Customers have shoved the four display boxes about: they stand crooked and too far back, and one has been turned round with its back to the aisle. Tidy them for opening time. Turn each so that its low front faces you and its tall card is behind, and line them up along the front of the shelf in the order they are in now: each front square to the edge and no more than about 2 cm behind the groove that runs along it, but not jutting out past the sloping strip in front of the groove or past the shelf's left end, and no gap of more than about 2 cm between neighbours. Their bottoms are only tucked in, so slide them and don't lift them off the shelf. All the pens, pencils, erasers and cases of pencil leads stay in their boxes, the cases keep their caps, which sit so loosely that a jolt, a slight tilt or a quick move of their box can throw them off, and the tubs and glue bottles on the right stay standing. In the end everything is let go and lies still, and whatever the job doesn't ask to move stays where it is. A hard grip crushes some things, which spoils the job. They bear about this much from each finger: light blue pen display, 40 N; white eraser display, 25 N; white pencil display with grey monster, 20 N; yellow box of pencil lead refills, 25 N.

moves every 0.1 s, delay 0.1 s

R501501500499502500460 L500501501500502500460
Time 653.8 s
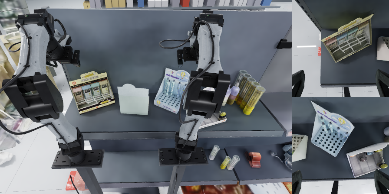C541 R554597415498588547600501503098 L415594411498586550600502502098

R503503501499503501460 L499503503500503500460
R507507502497508502460 L499506507500507500460
R511511503496512504470 L499509510500511499470
R517517504494517505479 L497514515500515499480
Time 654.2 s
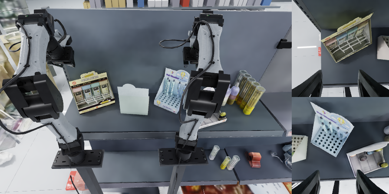C541 R554598415498589546600502500043 L415595411499587550600502499043

R521521504492521506494 L497516519501518498494
R523523506492523507500 L497518523502522498500
R524524506492524507500 L497518525503524498500
R526524506492525507500 L498518526503526498500
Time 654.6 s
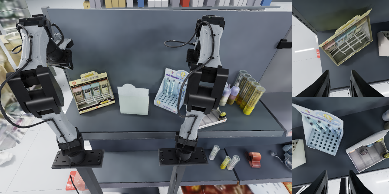C541 R560603416501592539598508480030 L413601416507588548599500485030

R526523507493525507500 L498518526503527498500
R526523507493525507500 L498518526504527498500
R525523507493525507500 L498515526505527498500
R525523506493525506500 L498511525506527498500
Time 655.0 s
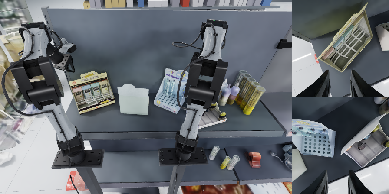C541 R569612418502596529588512453030 L411610424521588542592497460030

R525523506492526506500 L498509525507527498500
R524521506493526506500 L499510523506527498500
R523519506493525506500 L501511519505526497500
R516509504496518503500 L503506511503520497500
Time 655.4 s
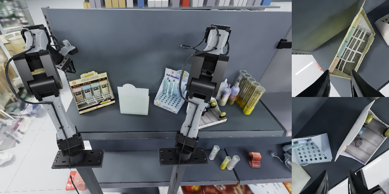C541 R575619419501598520574513434030 L408615431530587539581499442030

R514507504496518503500 L504505508503519496500
R512506502496517503500 L505503505502518496500
R513507502495517503500 L504504505502516495500
R511509500494516504500 L505506504500515495500
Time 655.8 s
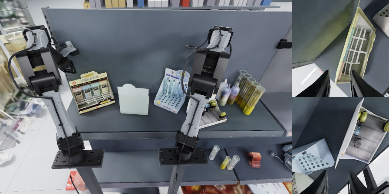C541 R579622420500599516561513422030 L408617435536586535570500428030

R508508499494515504500 L506505501500514495500
R507507498495515504500 L506503501500513495500
R506506497495513503500 L506502499500511495500
R505506498494514504500 L507502499500512494500
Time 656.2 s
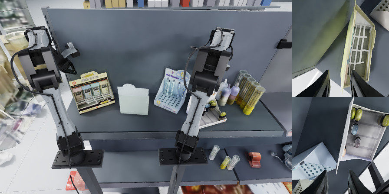C541 R581625421498599512549511414030 L407620437540586531560501420030

R504506498494515504500 L507503499500513494500
R503505498494513504500 L508503499499512494500
R501504496495511503500 L508502497499510494500
R501501496497507502500 L508500495499506494500
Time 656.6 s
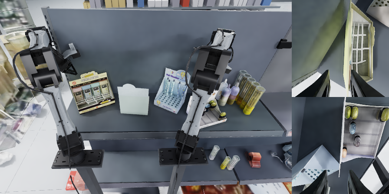C541 R582627422496600508537509408030 L407622439544586527550501414030

R501500496497504501500 L508497495499504494500
R501500497498503501500 L507497496499502494500
R501500497498502501500 L507497496499502494500
R501500497 L507498497499501494500
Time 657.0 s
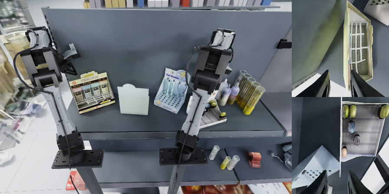C541 R582627421496600508534509406030 L408622438544586526548501412030

R501500497 L507498497499501494500
R501500497 L506498497498501494500
R501500497 L506498497499501494500
R501500497 L506498497499501494500
R500500498 L506499497498501494500
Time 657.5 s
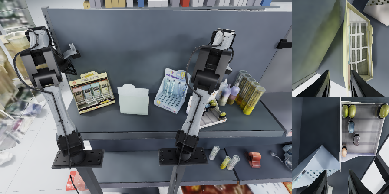C541 R582627421496600507534508406030 L408622438545586526548501412030

L506499497498500494500
L506499497498500494500
L506499497499500494500
L506499497499500494500
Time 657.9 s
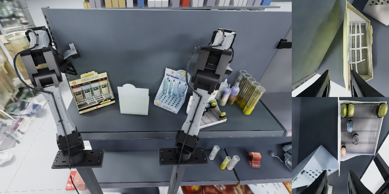C541 R582627421495600507533508406030 L408622438545586525548501412030

L506499497498500495500
L506499497498500495500
L506499497499500495500
L506499497499500495500
L506499497498500495500
L506499497498500494500
L506499497498500494500
L506499497498500495500
L506499497498500495500
L506499497498500494500
L506499497498500494500
R501505500 L506503496498500495500
R501509501 L507507496498500495500
R500520501 L507518495498500495500
R499529500 L507523494499500495500
R500526501 L507517496501500496500
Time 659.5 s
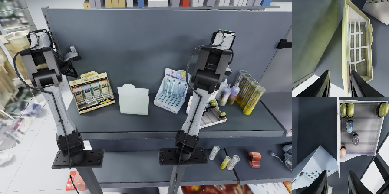C541 R582630420495600505533507406030 L408627437546586523548498412030

R501520504 L506508499504500497500
R502516505502500498500 L505501501505500498500
R501517503 L506501499505500498500
R500515502 L507501499504500497500
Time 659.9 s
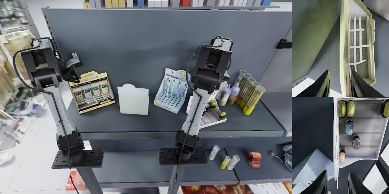C541 R582637420494600504533506406030 L408634437546586522548497412030

R500514502 L507501498503500497500
R499511501 L507497499503500497500
R499511501 L507497498502500497500
R499512500 L508497498502500496500
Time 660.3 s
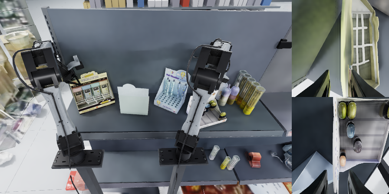C541 R583640421495600505532506406030 L408638437546586523548498412030

R498513500 L508498497502500496500
R498511499 L508496497501500496500
R498507500 L508493497502500496500
R498505500 L508490497502500496500
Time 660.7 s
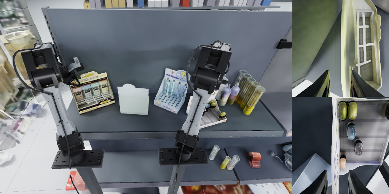C541 R583642421495600505532507406030 L408640437546586523548498412030

R498505499 L508490496501500496500
R498505499 L508490496501500496500
R498505498 L508490496501500496500
R498505498 L508490496501499496500
R498505498 L508490496501500496500
R498505498 L508490495501500496500
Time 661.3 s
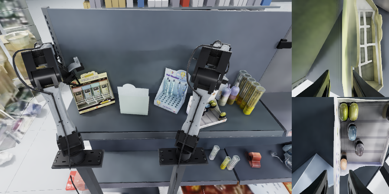C541 R583642422495600506532507406030 L408640437546586524548499412030

R498505498 L508490495501500496500
R498505498 L509490495501500496500
R498504498 L509490495501500496500
R498502499 L508490495501500496500
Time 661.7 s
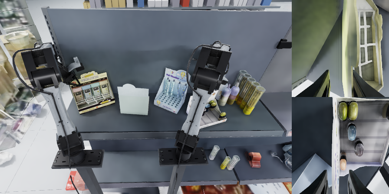C541 R582643421495600505532506406030 L408640437545586524548499412030

L508490496501500496500
L508491496500500496500
L508491496500500496500
L508491495500500496500
L508491495500500496500
L508491496501500496500
L508491495500500496500
L507491495500499496500
L508491495500500496500
L508491495500500496500
L508491495500500496500
L507491495500499496500
R500498500501500500475 L508491495500500496500
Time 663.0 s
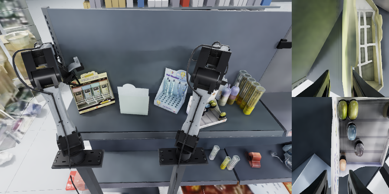C541 R582644421495600504533506406030 L408640437545586524548500412030

R500498500501500500475 L508491496500500496500
R500498500501500500489 L508492496500500496500
R500498500 L507492496500500496500
R503498499 L507492496500499496500
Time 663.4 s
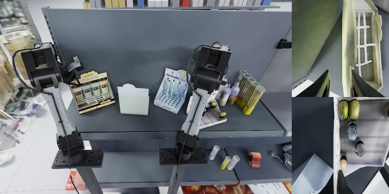C541 R582644421495600505533506406002 L408639437546586524548500412030

R505498499501502500500 L507492496500500496500
R511499498501506500500 L507492496500500496500
R516499498501509500500 L507492496500500496500
R526499495500513500500 L507492496500500496500
R531500495500515500500 L507492496500500496500
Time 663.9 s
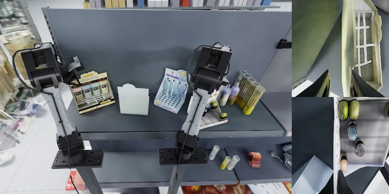C541 R584644420495600505528506404002 L409639437546585524548499412030

R525499499500511500500 L506493497
R523500500500510500500 L504494498
R521501500500509500500 L502497499
R522501499500509500500
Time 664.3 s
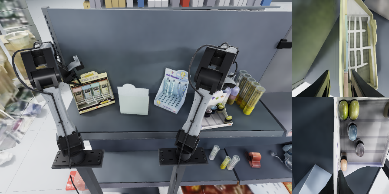C541 R592644418496600506516507402002 L410637436549584524548498412030

R519501499500507500500
R517501500500506500500
R515501500500505500500
R515501500500505500500
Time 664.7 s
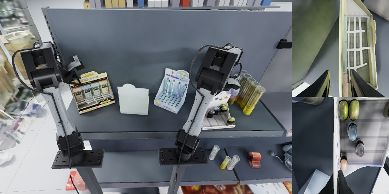C541 R595644417497600507510507401002 L410637436549584524548498412030

R515501500499505500500
R514501501499504500500
R513502501499504500500
R512502499499504500500
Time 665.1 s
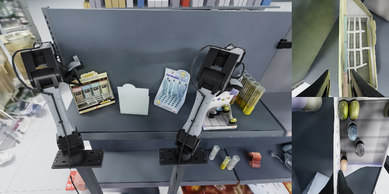C541 R598644416497600507506507400002 L410637436549584524548498412030

R511502499499503500500
R509502500
R508502502
R507502502
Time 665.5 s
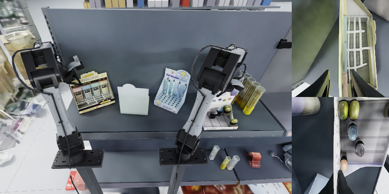C541 R599644416497600507505507400002 L410637436549584524548498412030

R507502502
R507502502
R507502502
R507502502
R506501501
R504500500
R503500500
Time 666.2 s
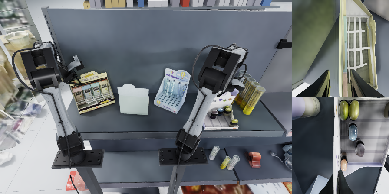C541 R600644416497600506504506400002 L410637436549584524548498412030

hold
hold
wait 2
R500500500500500500527
R499500499500500500527
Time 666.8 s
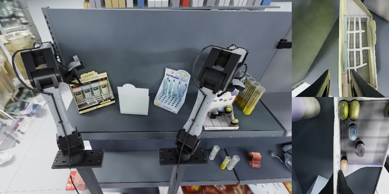C541 R601644416497600506503506400008 L410637436549584524548498412030

R498496499500500500516
R498491499
R498479498
R498470497
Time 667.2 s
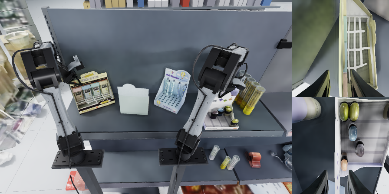C541 R601642417498600506504506400029 L410637436549584524548498412030

R495464494 L501500501
R492463491498499502500
R478478490499494499500
R466494490500488496500
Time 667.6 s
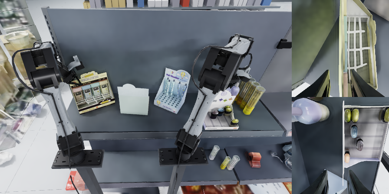C541 R602631417501600509503509400029 L410637436549584524548498412030

R458506491502483492500
R458505499506479488500
R466504505510478484500
R471506507511479483500
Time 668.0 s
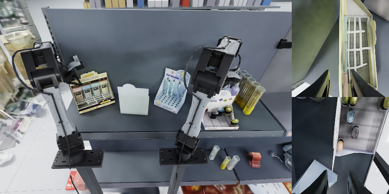C541 R589632413505600508519507402029 L410637436549584524548498412030

R472509508511479483500
R473509509512478483500 L501501501
R473509510512478483500
R473508510512479483500
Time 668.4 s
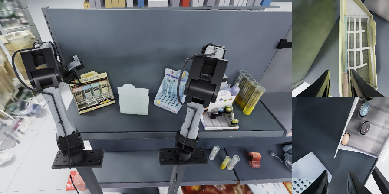C541 R578636413516597518541510409029 L410637436549584524548498412030

R473508510512479483500
R473509510512479483500
R473509510512479483500
R473509511512479483500
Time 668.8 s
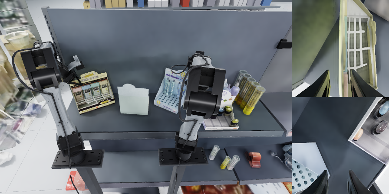C541 R567641414525592531564509424029 L410637436549584524548498412030

R474509511512481484500
R477507511512483486500 L501501500
R482505510511486488500
R486503510510489490500
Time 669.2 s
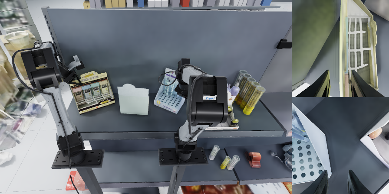C541 R558646415529586543578504438029 L411637437549584525548498412030

R488502509509491492500
R489502508508493493500
R490502506507494495500
R492501506506495496500
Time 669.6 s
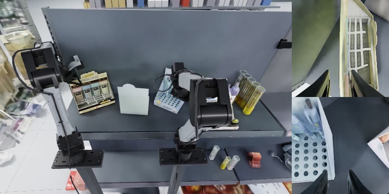C541 R555647416531582548583501444029 L411637437549584525548498412030

R493503505505495497500
R494504505505496497500
R493507504504496497500
R495505504504497498500
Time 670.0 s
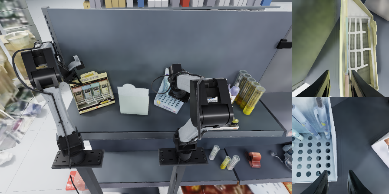C541 R553648418532580551585501447029 L411637437549584525548498412030

R496504503503498498500
R498503502502498499500
R497504501
R497504501
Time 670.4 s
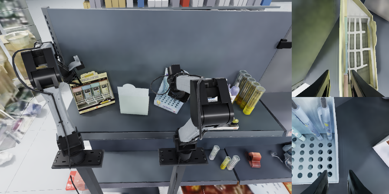C541 R552648418532579552585500447029 L411637436549584524548498412030

R498504501
R498503500
R497503500
R497503500
R497503500
R498503500
R498503500
R498503500
R498502501
R498502500
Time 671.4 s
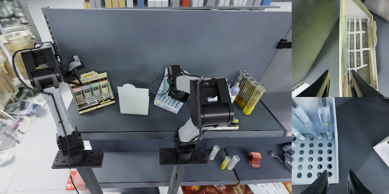C541 R552648418532579553585500448029 L411637436549584524548498412030

R498502500
R498502500
R498502500
R498502500
R498502500
R498502500
R498502500
R498500500
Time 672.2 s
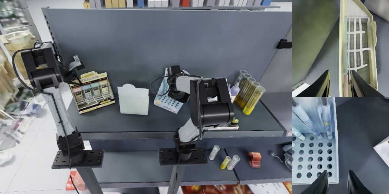C541 R552649418532579553585500448029 L411637436549584524548498412030

R498499501
hold
hold
hold
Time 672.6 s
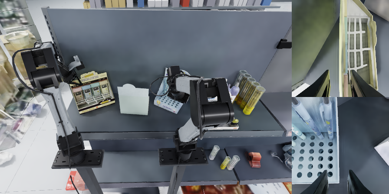C541 R552649419532578553586500449029 L411637436549584524548498412030

hold
R501502502
R503506505
R507514511
R508520515
R508520514
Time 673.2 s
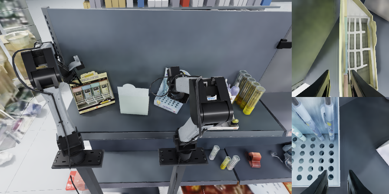C541 R553651420532578554586500449029 L411637436549584524548498412030

R505516514
R504511515502499501500
R504511514
R504511511
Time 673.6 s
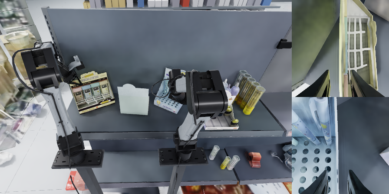C541 R555657424533578553586499449029 L411637436549584524548498412030

R503510509
R502508507
R502508507
R503509506
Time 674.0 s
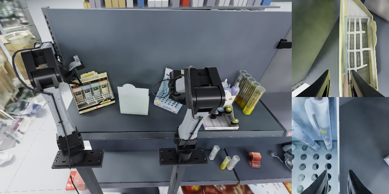C541 R556659426533577554586499449029 L411637436549584524548498412030

R503511506
R502509504
R501507502
R501504501
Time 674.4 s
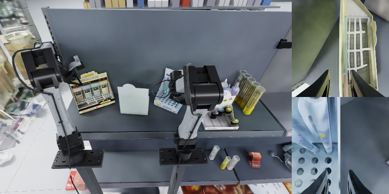C541 R556660427533577554586499449029 L411637436549584524548498412030

R501504501
R501504500
R500504500
R500505500
R500505500
R500505500
R500505500
R500505500
R501504499
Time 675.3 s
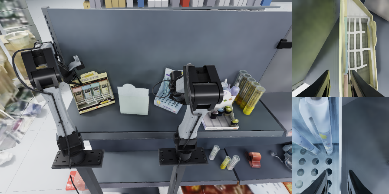C541 R556661428532577555586500449029 L411637436549584524548498412030

hold
hold
hold
hold
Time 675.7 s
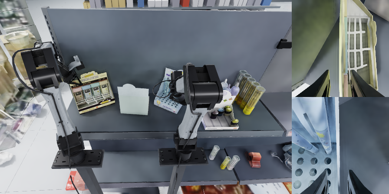C541 R557661428532578554586500449029 L411637436549584524548498412030

R500500500500500500476
R500500500500500500476
R500500500500500500489
hold
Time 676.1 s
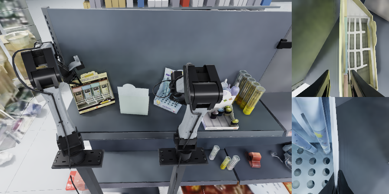C541 R557661428532578554586500449002 L411637436549584524548498412030

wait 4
R501500498500499500500
R503500496500497500500
R508501490500494500500
R513501484500491500500
R518501476499488500500
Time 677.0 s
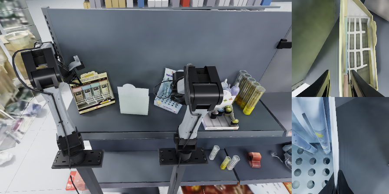C541 R558662427530577556588502452002 L411637436549584524548498412030

R519501473499484500500
R518501472499481500500
R515501474499478499500
R512501475499475499500
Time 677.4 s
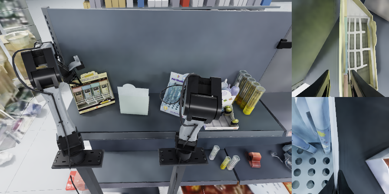C541 R568662417523577559592502462002 L411637436549584524548498412030

R510501475499474500500
R502500483500478500500
R498500484500479501500
R495500486500479501500
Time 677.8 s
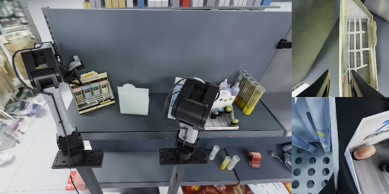C541 R575662410516577561597501474002 L411637436549584524548498412030

R498501484500480501500
R496500487500484501500
R495500490499486501500
R495500491499487501500
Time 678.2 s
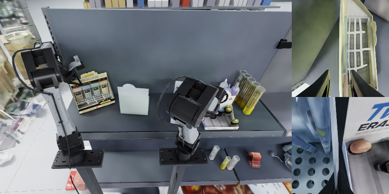C541 R577662406508576564599501487002 L411637436549584524548498412030

R497500491498488501500
R498500491498489501500
R497500492498491501500
R498500491498491501500
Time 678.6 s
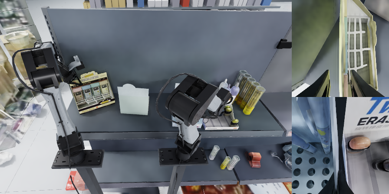C541 R578662404502576565600501496003 L411637436549584524548498412030

R498500491498492501500
R498500493498493501500
R496500496498495501500
R495500497498496501500
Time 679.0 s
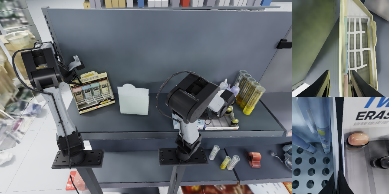C541 R578662402499576565600501500002 L411637436549584524548498412030

R495500498498497502500
R495500498498497502500
R495500498498497502500
R495500498498497502500
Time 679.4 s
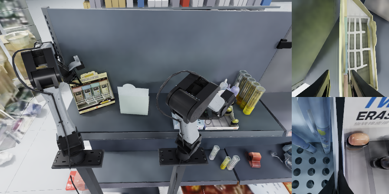C541 R578662403499576565600500501002 L411637436549584524548498412030

R495500498498497502500
R495500498498497502500
R495500498498498502500
R495500497498498502500
R495500497498498502500
R495500497498498502500
R495500497498498502500
R495500497498498502500
R496500498
R497500499
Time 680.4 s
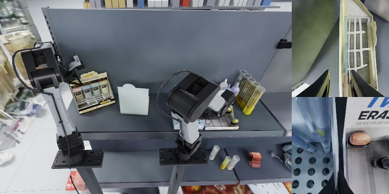C541 R578662402498577564600501502002 L411637436549584524548498412030

R498500499
R498500500
hold
hold
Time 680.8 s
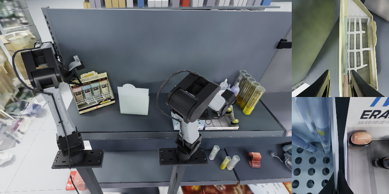C541 R578662402497577563600501503002 L411637436549584524548498412030

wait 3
R499500500500500501527
R500500500500500500527
R502495497501500499515
R504489496
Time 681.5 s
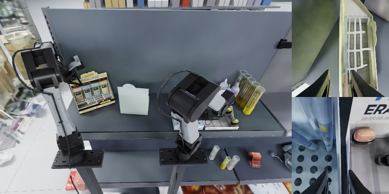C541 R577663401496578562600503503028 L411637436549584524548498412030

R505479489502500497500
R506469485503500497500
R502461482504499497500
R494460480503497499500
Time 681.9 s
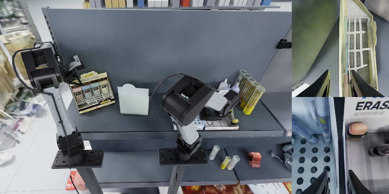C541 R579658396498579562600501501029 L411637436549584524548498412030

R473460488500489498500
R456459497497482496500
R445462504495477495500
R447467504493477493500
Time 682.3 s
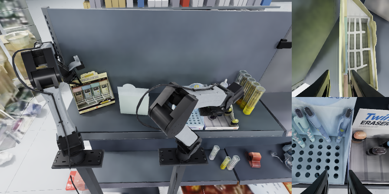C541 R571644394495578562599496513029 L411637436549584524548498412030

R455475502491481493500
R461479501491484493500
R475485500493491494500
R477484502495492493500
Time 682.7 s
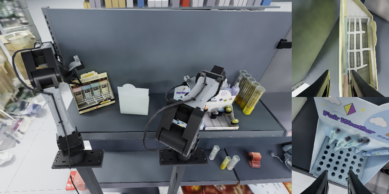C541 R552634396483584552589491544029 L411637436549584524548498412030

R475483504495490492500
R479483506497491492500
R479482508497491492500
R477484509496491491500
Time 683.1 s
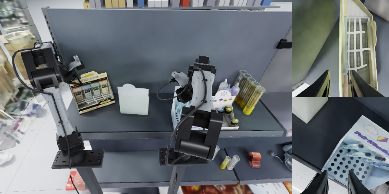C541 R544630396481587546581488557029 L411637436549584524548498412030

R480486509497492493500
R479485510498491492500
R477484510498491492500
R479484510500491493500
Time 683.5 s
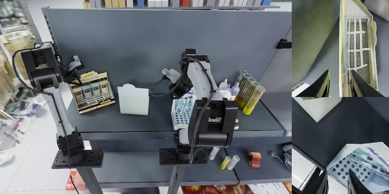C541 R535627398481591536571487570029 L411637436549584524548498412030

R477485511499490493500
R475486511498489492500
R477487510499490494500
R474487511499489494500
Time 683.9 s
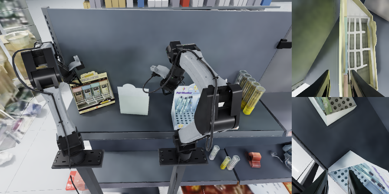C541 R525622400482594528556486582029 L411637436549584524548498412030

R473487510498488493500
R475488510499490494500
R473490510499488494500
R472490509498487493500
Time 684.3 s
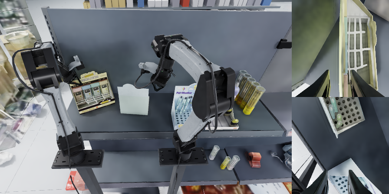C541 R515619403484596522542487590029 L411637436549584524548498412030

R475490510499489494500
R472492510499487494500
R475494507498487493500
R473493508499486494500
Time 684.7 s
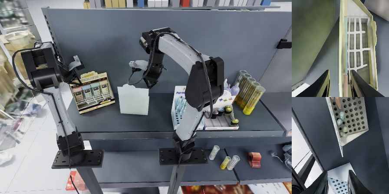C541 R506617405487598515529489595029 L411637436549584524548498412030

R476496508499488495500
R483499506499491495500
R485499506500493496500
R487499505500494497500
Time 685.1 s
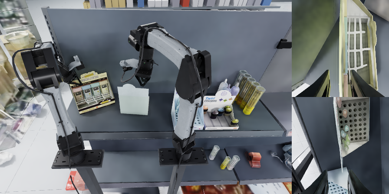C541 R498616407490599511516491598029 L411637436549584524548498412030

R489499505501495497500
R492499505501496498500
R492500505501497498500
R491501505502497499500
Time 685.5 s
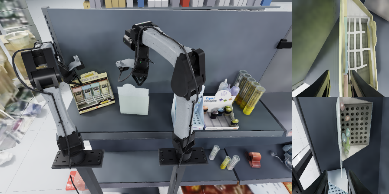C541 R495616407492599509510492599029 L411637436549584524548498412030

R490503506502498499500
R491503506
R493501506
R495500506
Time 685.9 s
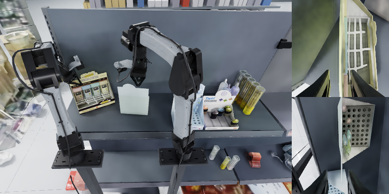C541 R493617407493600507508493599029 L411637436549584524548498412030

R496499506
R496499506
R496499506
R496499506
R496499506
R496500505
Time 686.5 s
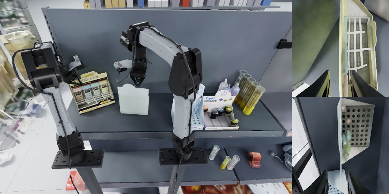C541 R493616408494599508508493599029 L411637436549584524548498412030

R496500505
R496500505
R496500505
R496500505
R496500505
R496500505
R497500504
R498500503
R498499502
R499499502
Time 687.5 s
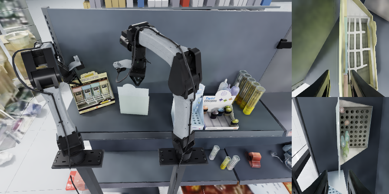C541 R492616409493599509507491599029 L411637436549584524548498412030

R499500502
R499500502
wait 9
R500504500
R499509500
R499520501
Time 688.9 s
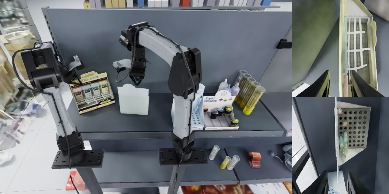C541 R492617409492599511508490599029 L411637436549584524548498412030

R499528500
R500524500
R498518501
R498513502502499502500
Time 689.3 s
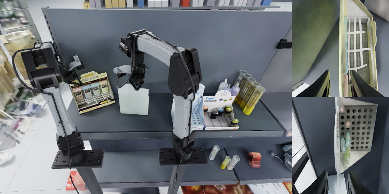C541 R491625410495600508508492599029 L411637436549584524548498412030

R499512500
R500509499
R500508499
R501505498
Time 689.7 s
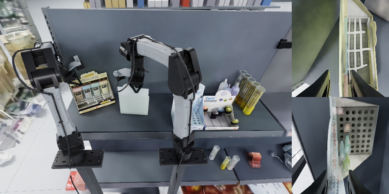C541 R491630411494599509508492599029 L411637436549584524548498412030

R501505497
R502506497
R502507496
R502503496
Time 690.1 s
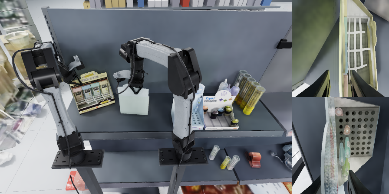C541 R490633411494599509508492599029 L411637436549584524548498412030

R502500496
R502498496
R503498495
R503498495
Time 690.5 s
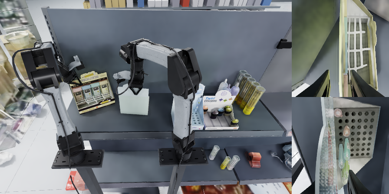C541 R490633412493599509508491599029 L411637436549584524548498412030

R504498494
R504498494
R504498494
R504498494
R504498494
R503497496
R501497497
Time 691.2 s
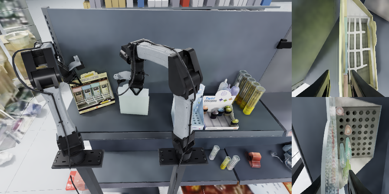C541 R491633411493599510508491599029 L411637436549584524548498412030

R501499498
hold
hold
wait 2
R500500499500499500476
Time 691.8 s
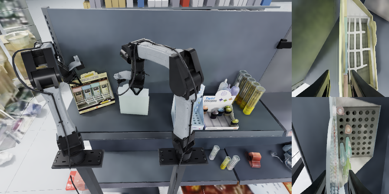C541 R491633411493599510508491599029 L411637436549584524548498412030

R500500499500499500476
R500500499500500500489
hold
hold
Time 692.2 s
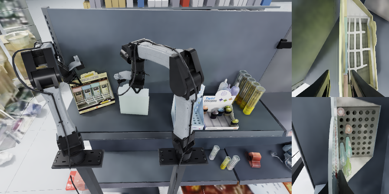C541 R491633410493599510508490599003 L411637436549584524548498412030

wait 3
R499500499500501500500
R499500499500503500500
R497500497499507500500
R496500496499511500500
R495500496499517500500
R495500496499521500500
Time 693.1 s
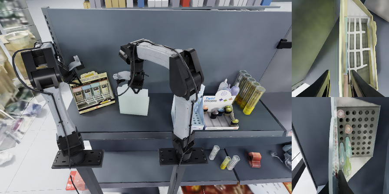C541 R490633410494599511512490599003 L411637436549584524548498412030

R495500497499525500500
R495500498499526500500
R495500499499527500500
R494501500498528500500
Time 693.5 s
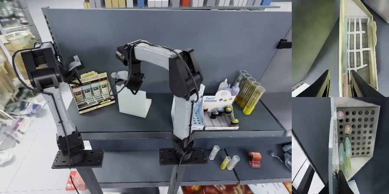C541 R488633408495599512534490593003 L411637436549584524548498412030

R493501502498528500500
R493501504498528499500
R493502505499528499500
R494503505499528499500
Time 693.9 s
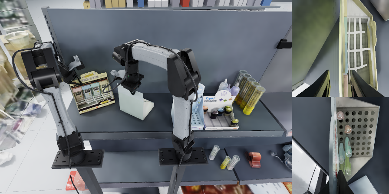C541 R486632407497599512553491584003 L411637436549584524548498412030

R495503505499528499500
R495503506498528498500
R495503507498527498500
R496503506498527498500
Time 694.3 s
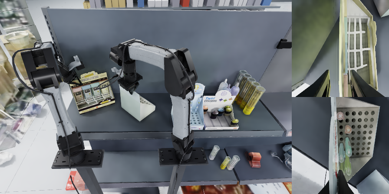C541 R484632408499599512572492569003 L411637436549584524548498412030

R497503506498527499500
R497503506498527499500
R497503507498527499500
R498504508498528498500
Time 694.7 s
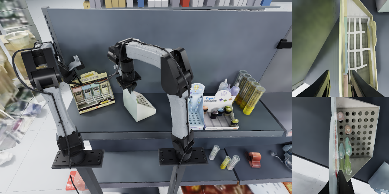C541 R483632409502599511586493550003 L411637436549584524548498412030

R499504508499528498500
R500504509499528498500
R501504509499527498500
R502504510498527498500
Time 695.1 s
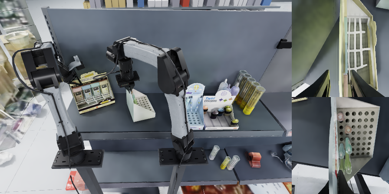C541 R483632411504599510596493529003 L411637436549584524548498412030

R503504511498527498500
R504505511498528498500
R506505511498528498500
R507505511498528498500
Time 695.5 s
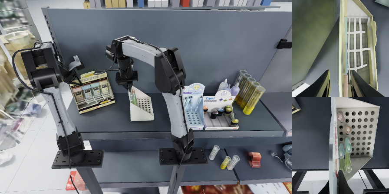C541 R483632412506600508600494506003 L411637436549584524548498412030

R507505511498528498500
R507505511498528499500
R508505511498528499500
R509505510498527499500
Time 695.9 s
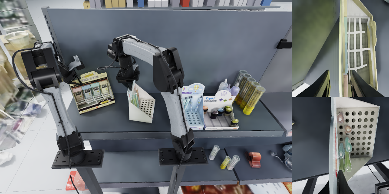C541 R484632415507600506598494482003 L411637436549584524548498412030

R509506510498527498500
R509506510498527498500
R510506509498527498500
R512506509498528499500
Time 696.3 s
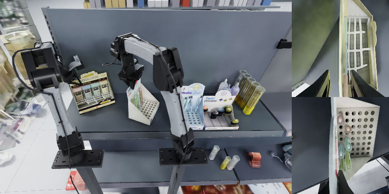C541 R487632417508600503591494459003 L411637436549584524548498412030

R512506508497526499500
R511506507497524499500
R509506506497520499500
R509506505498519498500
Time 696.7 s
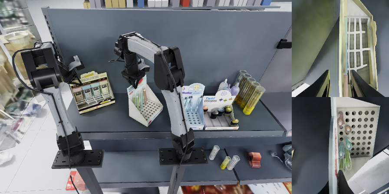C541 R490632418508600501580494440003 L411637436549584524548498412030

R509506505498518498500
R507506505498514498500
R507506504498512498500
R506506504498510498500
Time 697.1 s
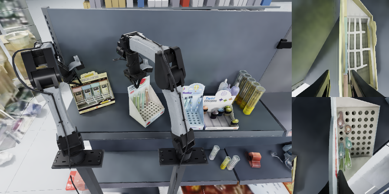C541 R492632419508600500571494430003 L411637436549584524548498412030

R505506503498508498500
R504506503498506498500
R503506503498504498500
R503506503498503498500
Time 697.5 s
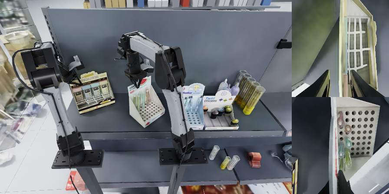C541 R493632419508600499567494426003 L411637436549584524548498412030

R503506503498503498500
R503506503498503498500
R503506503498503498500
R503506503498503498500
R503506503498503498500
R503506503498503498500
R502506502498502498500
R502505501
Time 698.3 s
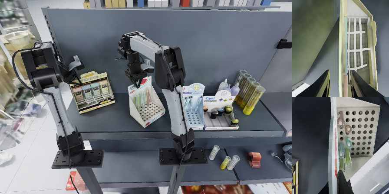C541 R493632419508600498566493425003 L411637436549584524548498412030

R501504500
R501504500
R501504500
R501504500
R501504500
R501504500
R502503500
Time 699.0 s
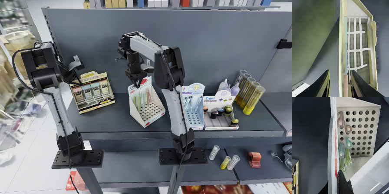C541 R493632420509600498565493425003 L411637436549584524548498412030

R502503499
R502503499
R502502499
R502502499 L500500500500500500475
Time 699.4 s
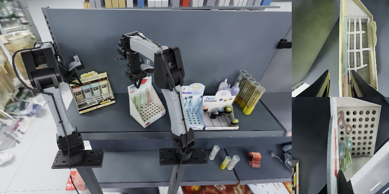C541 R493632420509600498565493425003 L411637436549584524548498412030

R502501499499501500500 L500500500500500500475
R502501499500502500500 L500500500500500500489
R502500499
R503500499500504500500 L501500500
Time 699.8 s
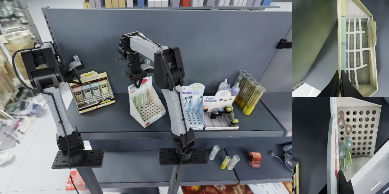C541 R493633420509600497564492424003 L411637436549584524548498412002

R504500499500506500500
R506500499500508500500 L503499498
R506500499500508500500 L505499497499501500500
R507499498500509501500 L507499495498502499500
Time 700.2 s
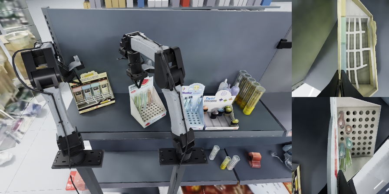C541 R495633420509600497560492420003 L411637436549584524548498412002

R508499497500510501500 L509499494498502499500
R511499496500512501500 L511499492498503499500
R512499496501513500500 L513499491498503499500
R513499495501513500500 L514499490498503499500
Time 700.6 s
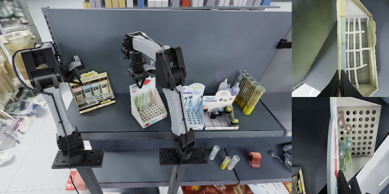C541 R497633420508600495551492415003 L412637436549584524547498412002

R514499495501513500500 L514499490498503499500
R515499495500513500500 L513499491498504499500
R515499495500513500500 L512499491498504499500
R515499494500512500500 L512499490498504499500
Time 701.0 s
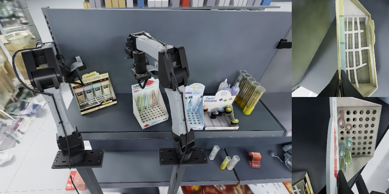C541 R500633419507600494542492409003 L414637435549584522545497411002

R516499493501512499500 L513499489499504499500
R516498493501512499500 L514499489498504499500
R516498492500512499500 L514499489498504499500
R516498492500512499500 L513499490499503499500
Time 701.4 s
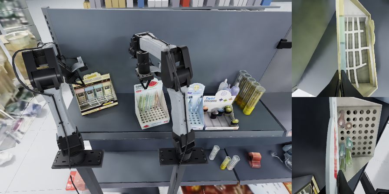C541 R504633418506600493529491405003 L416637433550584521543497410002

R517498491500512499500 L513499489499503499500
R518498490500512499500 L513498490499504499500
R517498490501512499500 L513498491498504499500
R516498490501511499500 L513499491499504499500
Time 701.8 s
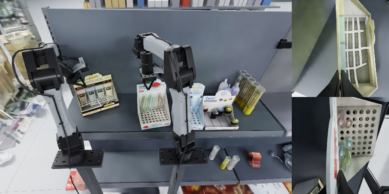C541 R507633417505600492519491402003 L418637432550584520542497409002

R515498491501510499500 L513499490499504499500
R514498491501509499500 L513499489499504499500
R513498491501508499500 L513499491499503499500
R511498492501506499500 L513499491499503499500
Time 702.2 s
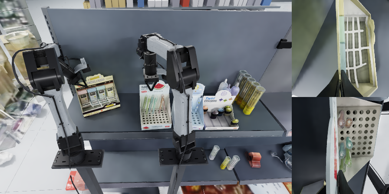C541 R511633415504600491508491401003 L421638430550584519539497408002

R509498493500505499500 L513499491499503499500
R508498494500503499500 L512499491499503498500
R508498493500503499500 L512499492499503498500
R508498494501503499500 L512499492499503499500
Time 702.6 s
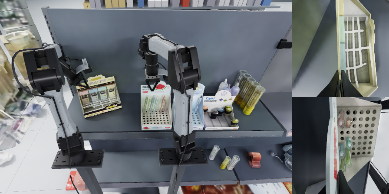C541 R512633414504600491505491401003 L423638428550585518538497407002

R508498494 L513499491499504498500
R506498495 L514499491499504498500
R505497495 L513499491499504498500
R505497495 L513499491499504498500
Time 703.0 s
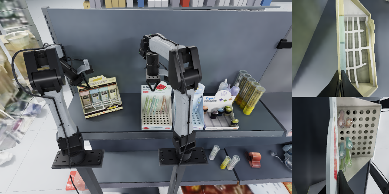C541 R513633414504600491503491400003 L425638427551585517536497407002

R505497495 L513499490499504498500
R505497495 L513499490499504498500
R505497495 L513499490499503499500
R504498496 L514500491499503499500
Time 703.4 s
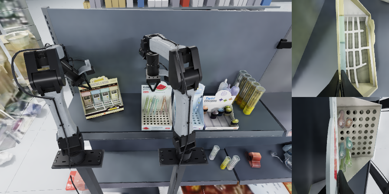C541 R513633413504600491502491400003 L427638426551585515533497406003

R503498498 L513500491499503498500
R502498499 L512500492499503498500
R502498500 L512500493499503498500
R502498500 L513500492498503498500
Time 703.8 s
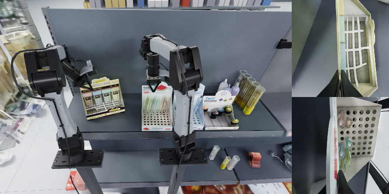C541 R513633413504599491501491400003 L429638424551585515531497405003

R502498500 L513500492498503498500
R502498500 L511500492498503498500
R502498500 L509500492498502498500
R502498500 L508500493
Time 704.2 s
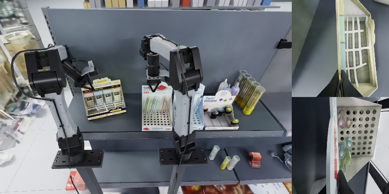C541 R513633413504599491501491400003 L431638424552585514530497404002

R502498501 L507500493
R501498501 L507500494
R501498501 L507500494
R501498501 L507500494
R501498501 L507500494
R501498501 L507500494
R501498501 L506500494
R501498501 L504500495
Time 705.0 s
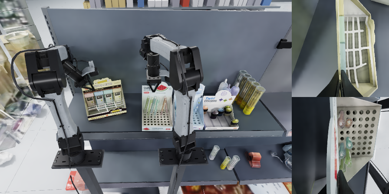C541 R514633413504599491501491400003 L432638423552584513529497404002

R501498501 L503500496
R501498501 L503500496
R501498501 L503500496
R501498501 L503500496
R501498501 L502500496
R501498501 L502500496
R500498502 L502500497
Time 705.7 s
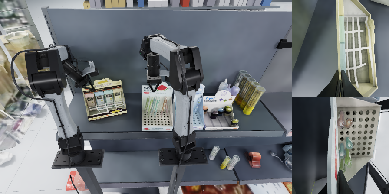C541 R514633412505599491502491400003 L432638423552584513528497404003

R499499502 L502500497
R499499502 L502500497
R498499502 L502500497
R498499502 L502500497
R498499502 L502500497
R498499502 L502500497
R498499502 L502500497
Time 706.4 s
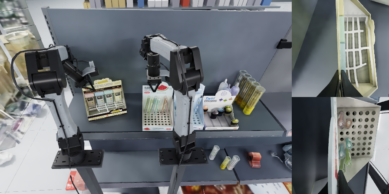C541 R514633412505599491502491400003 L432638423552584512528497404003

R498499502
R498499502
R498500501 L498500503
R498500501 L498500504
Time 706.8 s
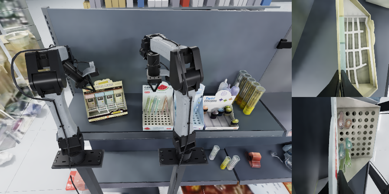C541 R514633413506599492502491400003 L433638421554584510528494404002

R498500500 L498500504
R498500500 L497500505
R498501500 L497500505
R499500500500500500526 L498500504
R500500499500500500526 L499500504
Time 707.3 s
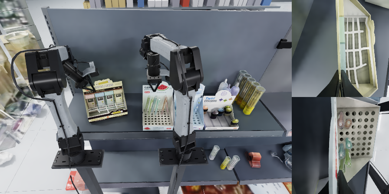C541 R515633413506599492502492400008 L433638421554584510528493404002

R499497499500500501516 L500500503502501501500
R497495499 L502500502
R496493498 L504500501
R496493498 L506500499502502501500
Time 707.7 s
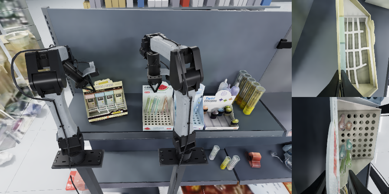C541 R515632414507600494503493400028 L434638421554584510527493404002

R497491497499501502500 L506500499502503501500
R496489497500501503500 L505500499502502502500
R496487497501500503500 L505500499502502502500
R496486496501501504500 L505500498502503502500
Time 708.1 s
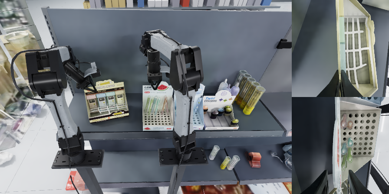C541 R515628414507600496503495400028 L436638420555583508525493403003

R496486497503501504500 L504500499502503502500
R496486497504501505500 L503500500502502502500
R496487497504501505500 L504500499502502502500
R495487498505501506500 L505500498502503502500
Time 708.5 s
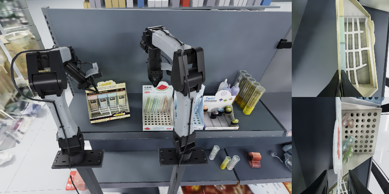C541 R515623414505600501503501400028 L438638418555583507522493403003

R494486500505501506500 L505500498502503502500
R494484501505501506500 L504500499503503502500
R493482502505501506500 L504500499503503502500
R493482501505500506500 L504500499503503502500
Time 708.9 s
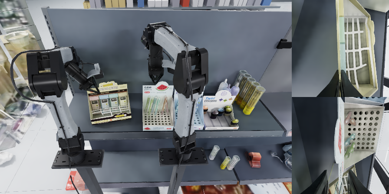C541 R515618415501600508503508400028 L441638417555583505520493402003

R494483499505500506500 L504500499503503502500
R495483498505500506500 L504500499503503502500
R494483498505501507500 L504500499503503502500
R494483500505500507500 L504500500503504502500
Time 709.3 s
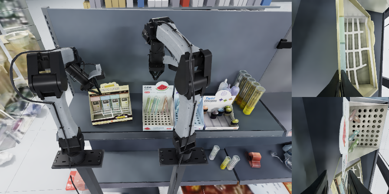C541 R515612415499599514502514401028 L443638415556583504518493402003

R493490500503500506540 L504500500503504502500
R493497501500500505540 L504500500503504502500
R492503501498500504540 L505500499503504502500
R492505501497500504530 L505500498503504502500
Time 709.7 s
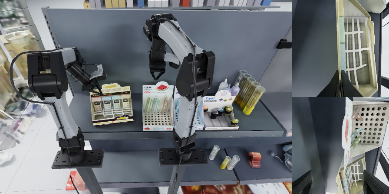C541 R515609415497598519502519402072 L445638414556583502515493401003

R491505501498500504521 L505500498503503502500
R492505502498500504507 L505500498503503502500
R491505502498500504500 L504500499503503502500
R492505501497500504500 L504500500503503502500
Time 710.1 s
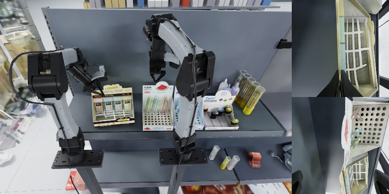C541 R515609415497598518502519402097 L447638412556583500511492401003

R492505501497500504500 L504500500503503503500
R492505501497500504500 L505500499503503503500
R491505502498500504500 L505500499503502502500
R491505502498500504500 L504500500503502502500
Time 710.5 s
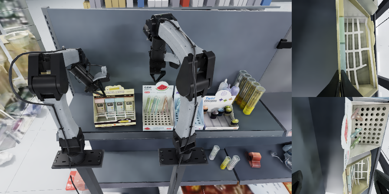C541 R515609415497598518502518402097 L450638410556583498508492401003

R492505502498500503500 L503500501503501502500
R493505501498500503500 L504500501503502502500
R493505501498500503500 L505500500503502502500
R493505501498500503500 L505500500504502502500
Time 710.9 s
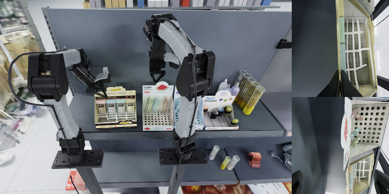C541 R515609415496598518502518402097 L452638409556583496505492400003

R493505502498500503500 L505500501504501502500
R494505502498500503500 L505500501504501503500
R495505502498501502500 L505500503505501503500
R495505502 L504500503506501502500
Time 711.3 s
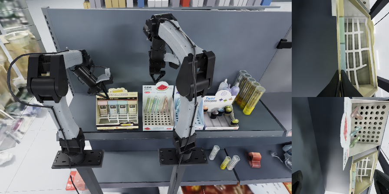C541 R514609414496598518502518402097 L455638406556583494502492400003

R495505502 L504500504506501502500
R495505502 L504500505506501502500
R496505502 L504500505506501502500
R496504502 L504499505506501502500
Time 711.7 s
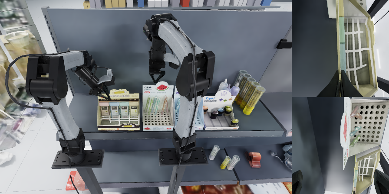C541 R514609414495598517502517402097 L457638405556583494500493400003

R496504502 L502499506506500502500
R496504502 L501499508505500502500
R496504502 L499499509506499502500
R497504502 L498499510506499502500
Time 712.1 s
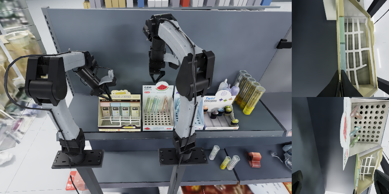C541 R514609414495598517502517402097 L458638403555583494499493400002

R496504502 L498499510506499502500
R497503502 L498499511505499502500
R498503501 L498499511505499502500
R498502501 L498499511506499502500
R498502501 L498499511506499502500
R498502501 L498499511506499502500
R498502501 L498499511506500502500
R498502501 L498499511506500502500
R498502501 L498499510505500502500
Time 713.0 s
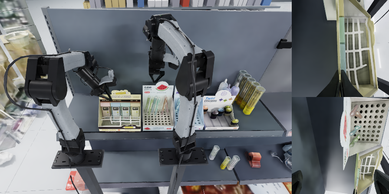C541 R514609415495598517501517401097 L458638403555583494499493400002

R498502501 L498499510505500502500
R499502501 L497499510505500502500
L497499510505500502500
L498499510505500502500
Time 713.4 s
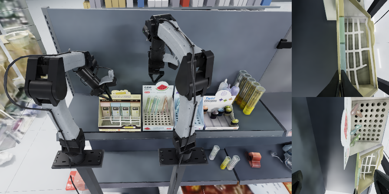C541 R513610415494598517501517401097 L458638403555583494499493400002

L498499510505500502500
L497499510505499502500
L497499510505500502500
L497499510505500502500
L498499510505500502500
L497499510505500502500
L497499510505500502500
L497499510505500502500
L497499510505500502500
L498499510505500502500
L498500510505500502500
L498500509505500502500
L498500509505500502500
L498501508505500502500
L497501508504500502500
L497501507504500502500
L498501506504500502505
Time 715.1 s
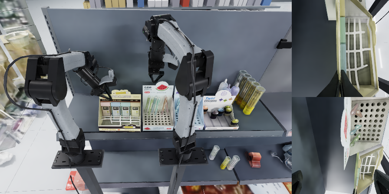C541 R513610415494598516501516401097 L458638404555583495500495400002

L498501506504500502505
L497501506504500502507
L497501505503500502506
L497502504502500502506
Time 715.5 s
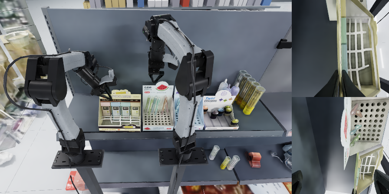C541 R513610415494599516501516401097 L459638405555583496499496400007

L497502503
L497502503502499502506
L497502503
L497502503502500502506
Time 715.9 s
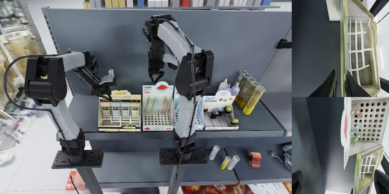C541 R513610415494599516501516401097 L459638405555583497499496400015

L497502503
L497503502502500502506
L497503502502500502505
L497503502502500502508
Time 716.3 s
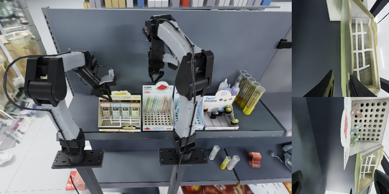C541 R513610415494599516501516401097 L459638405555583497500497400021

L497503502501500502506
L497503501501500502509
L497503501501500502506
L497502501501500502509
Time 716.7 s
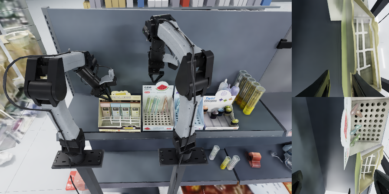C541 R513610415494599516501516401097 L458638405555583498500497400032

L497502500501499502507
L497502500
L498502500
L498502501
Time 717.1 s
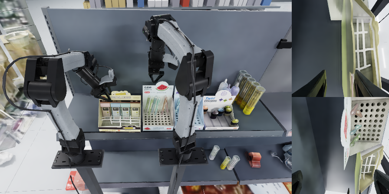C541 R513610415494599516501516401097 L458638405555583498500498400040

L498503501
L498503501
L498503501
L498503500
L498503500
L498502500
L498502500
L498501500
L498501500
L498501500
L498501500
L498501500
hold
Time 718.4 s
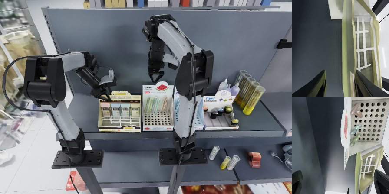C541 R513610415494599516501516401097 L458638405554584499500498400040

hold
hold
hold
L497496499500500500519
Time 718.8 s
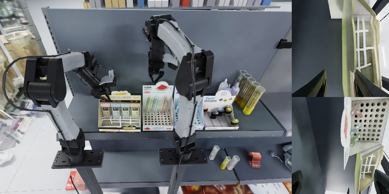C541 R513610415494599516501516401097 L458639405554584499500498400040

L495492497499500500519
L489482495499501500530
L483472495500501500521
L477462498501501500531
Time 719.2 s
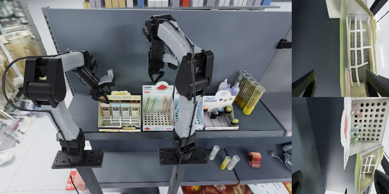C541 R513610415494599516501516401097 L456637404554584498500497400073

L476458497501502500520
L479456494500502500511
L484457492499503499500
L493473491496503499500
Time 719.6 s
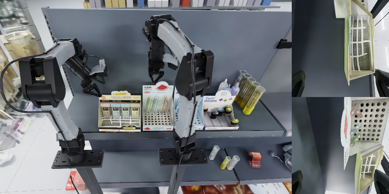C541 R513610415494599516501516401097 L449623406553585503502503400098

L500490491494503499500
L503502492492502499500
L502504496494502499500
L501503498496501499500
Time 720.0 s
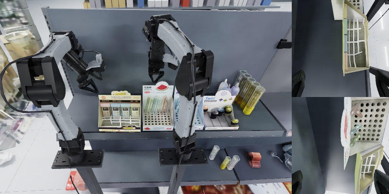C541 R513610415494599516501516401097 L448618404553585502501501400098

L501502499497501499500
L501502500497501499500
L501502500497501499500
L501502500497501499500
L501502500497501499500
L501502500497501499500
hold
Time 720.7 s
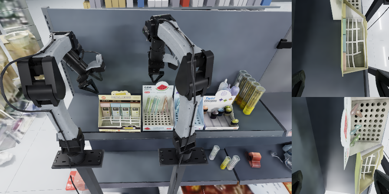C541 R513610415494599516501516401097 L448618404554584500501499400098

hold
L501498500
L501498500
hold
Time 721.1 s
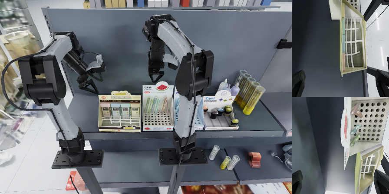C541 R513610415494599516501516401097 L448619404554584498500498400098

hold
hold
hold
hold
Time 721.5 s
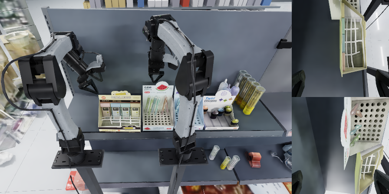C541 R513610415494599516501516401097 L448619404554584498500498400098

hold
hold
hold
hold
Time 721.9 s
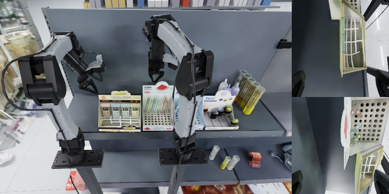C541 R513610415494599516501516401097 L448619404554584498500498400098

hold
hold
hold
hold
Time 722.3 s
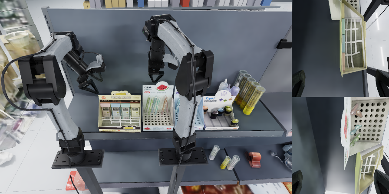C541 R513610415494599516501516401097 L448619404554584498500498400098

done
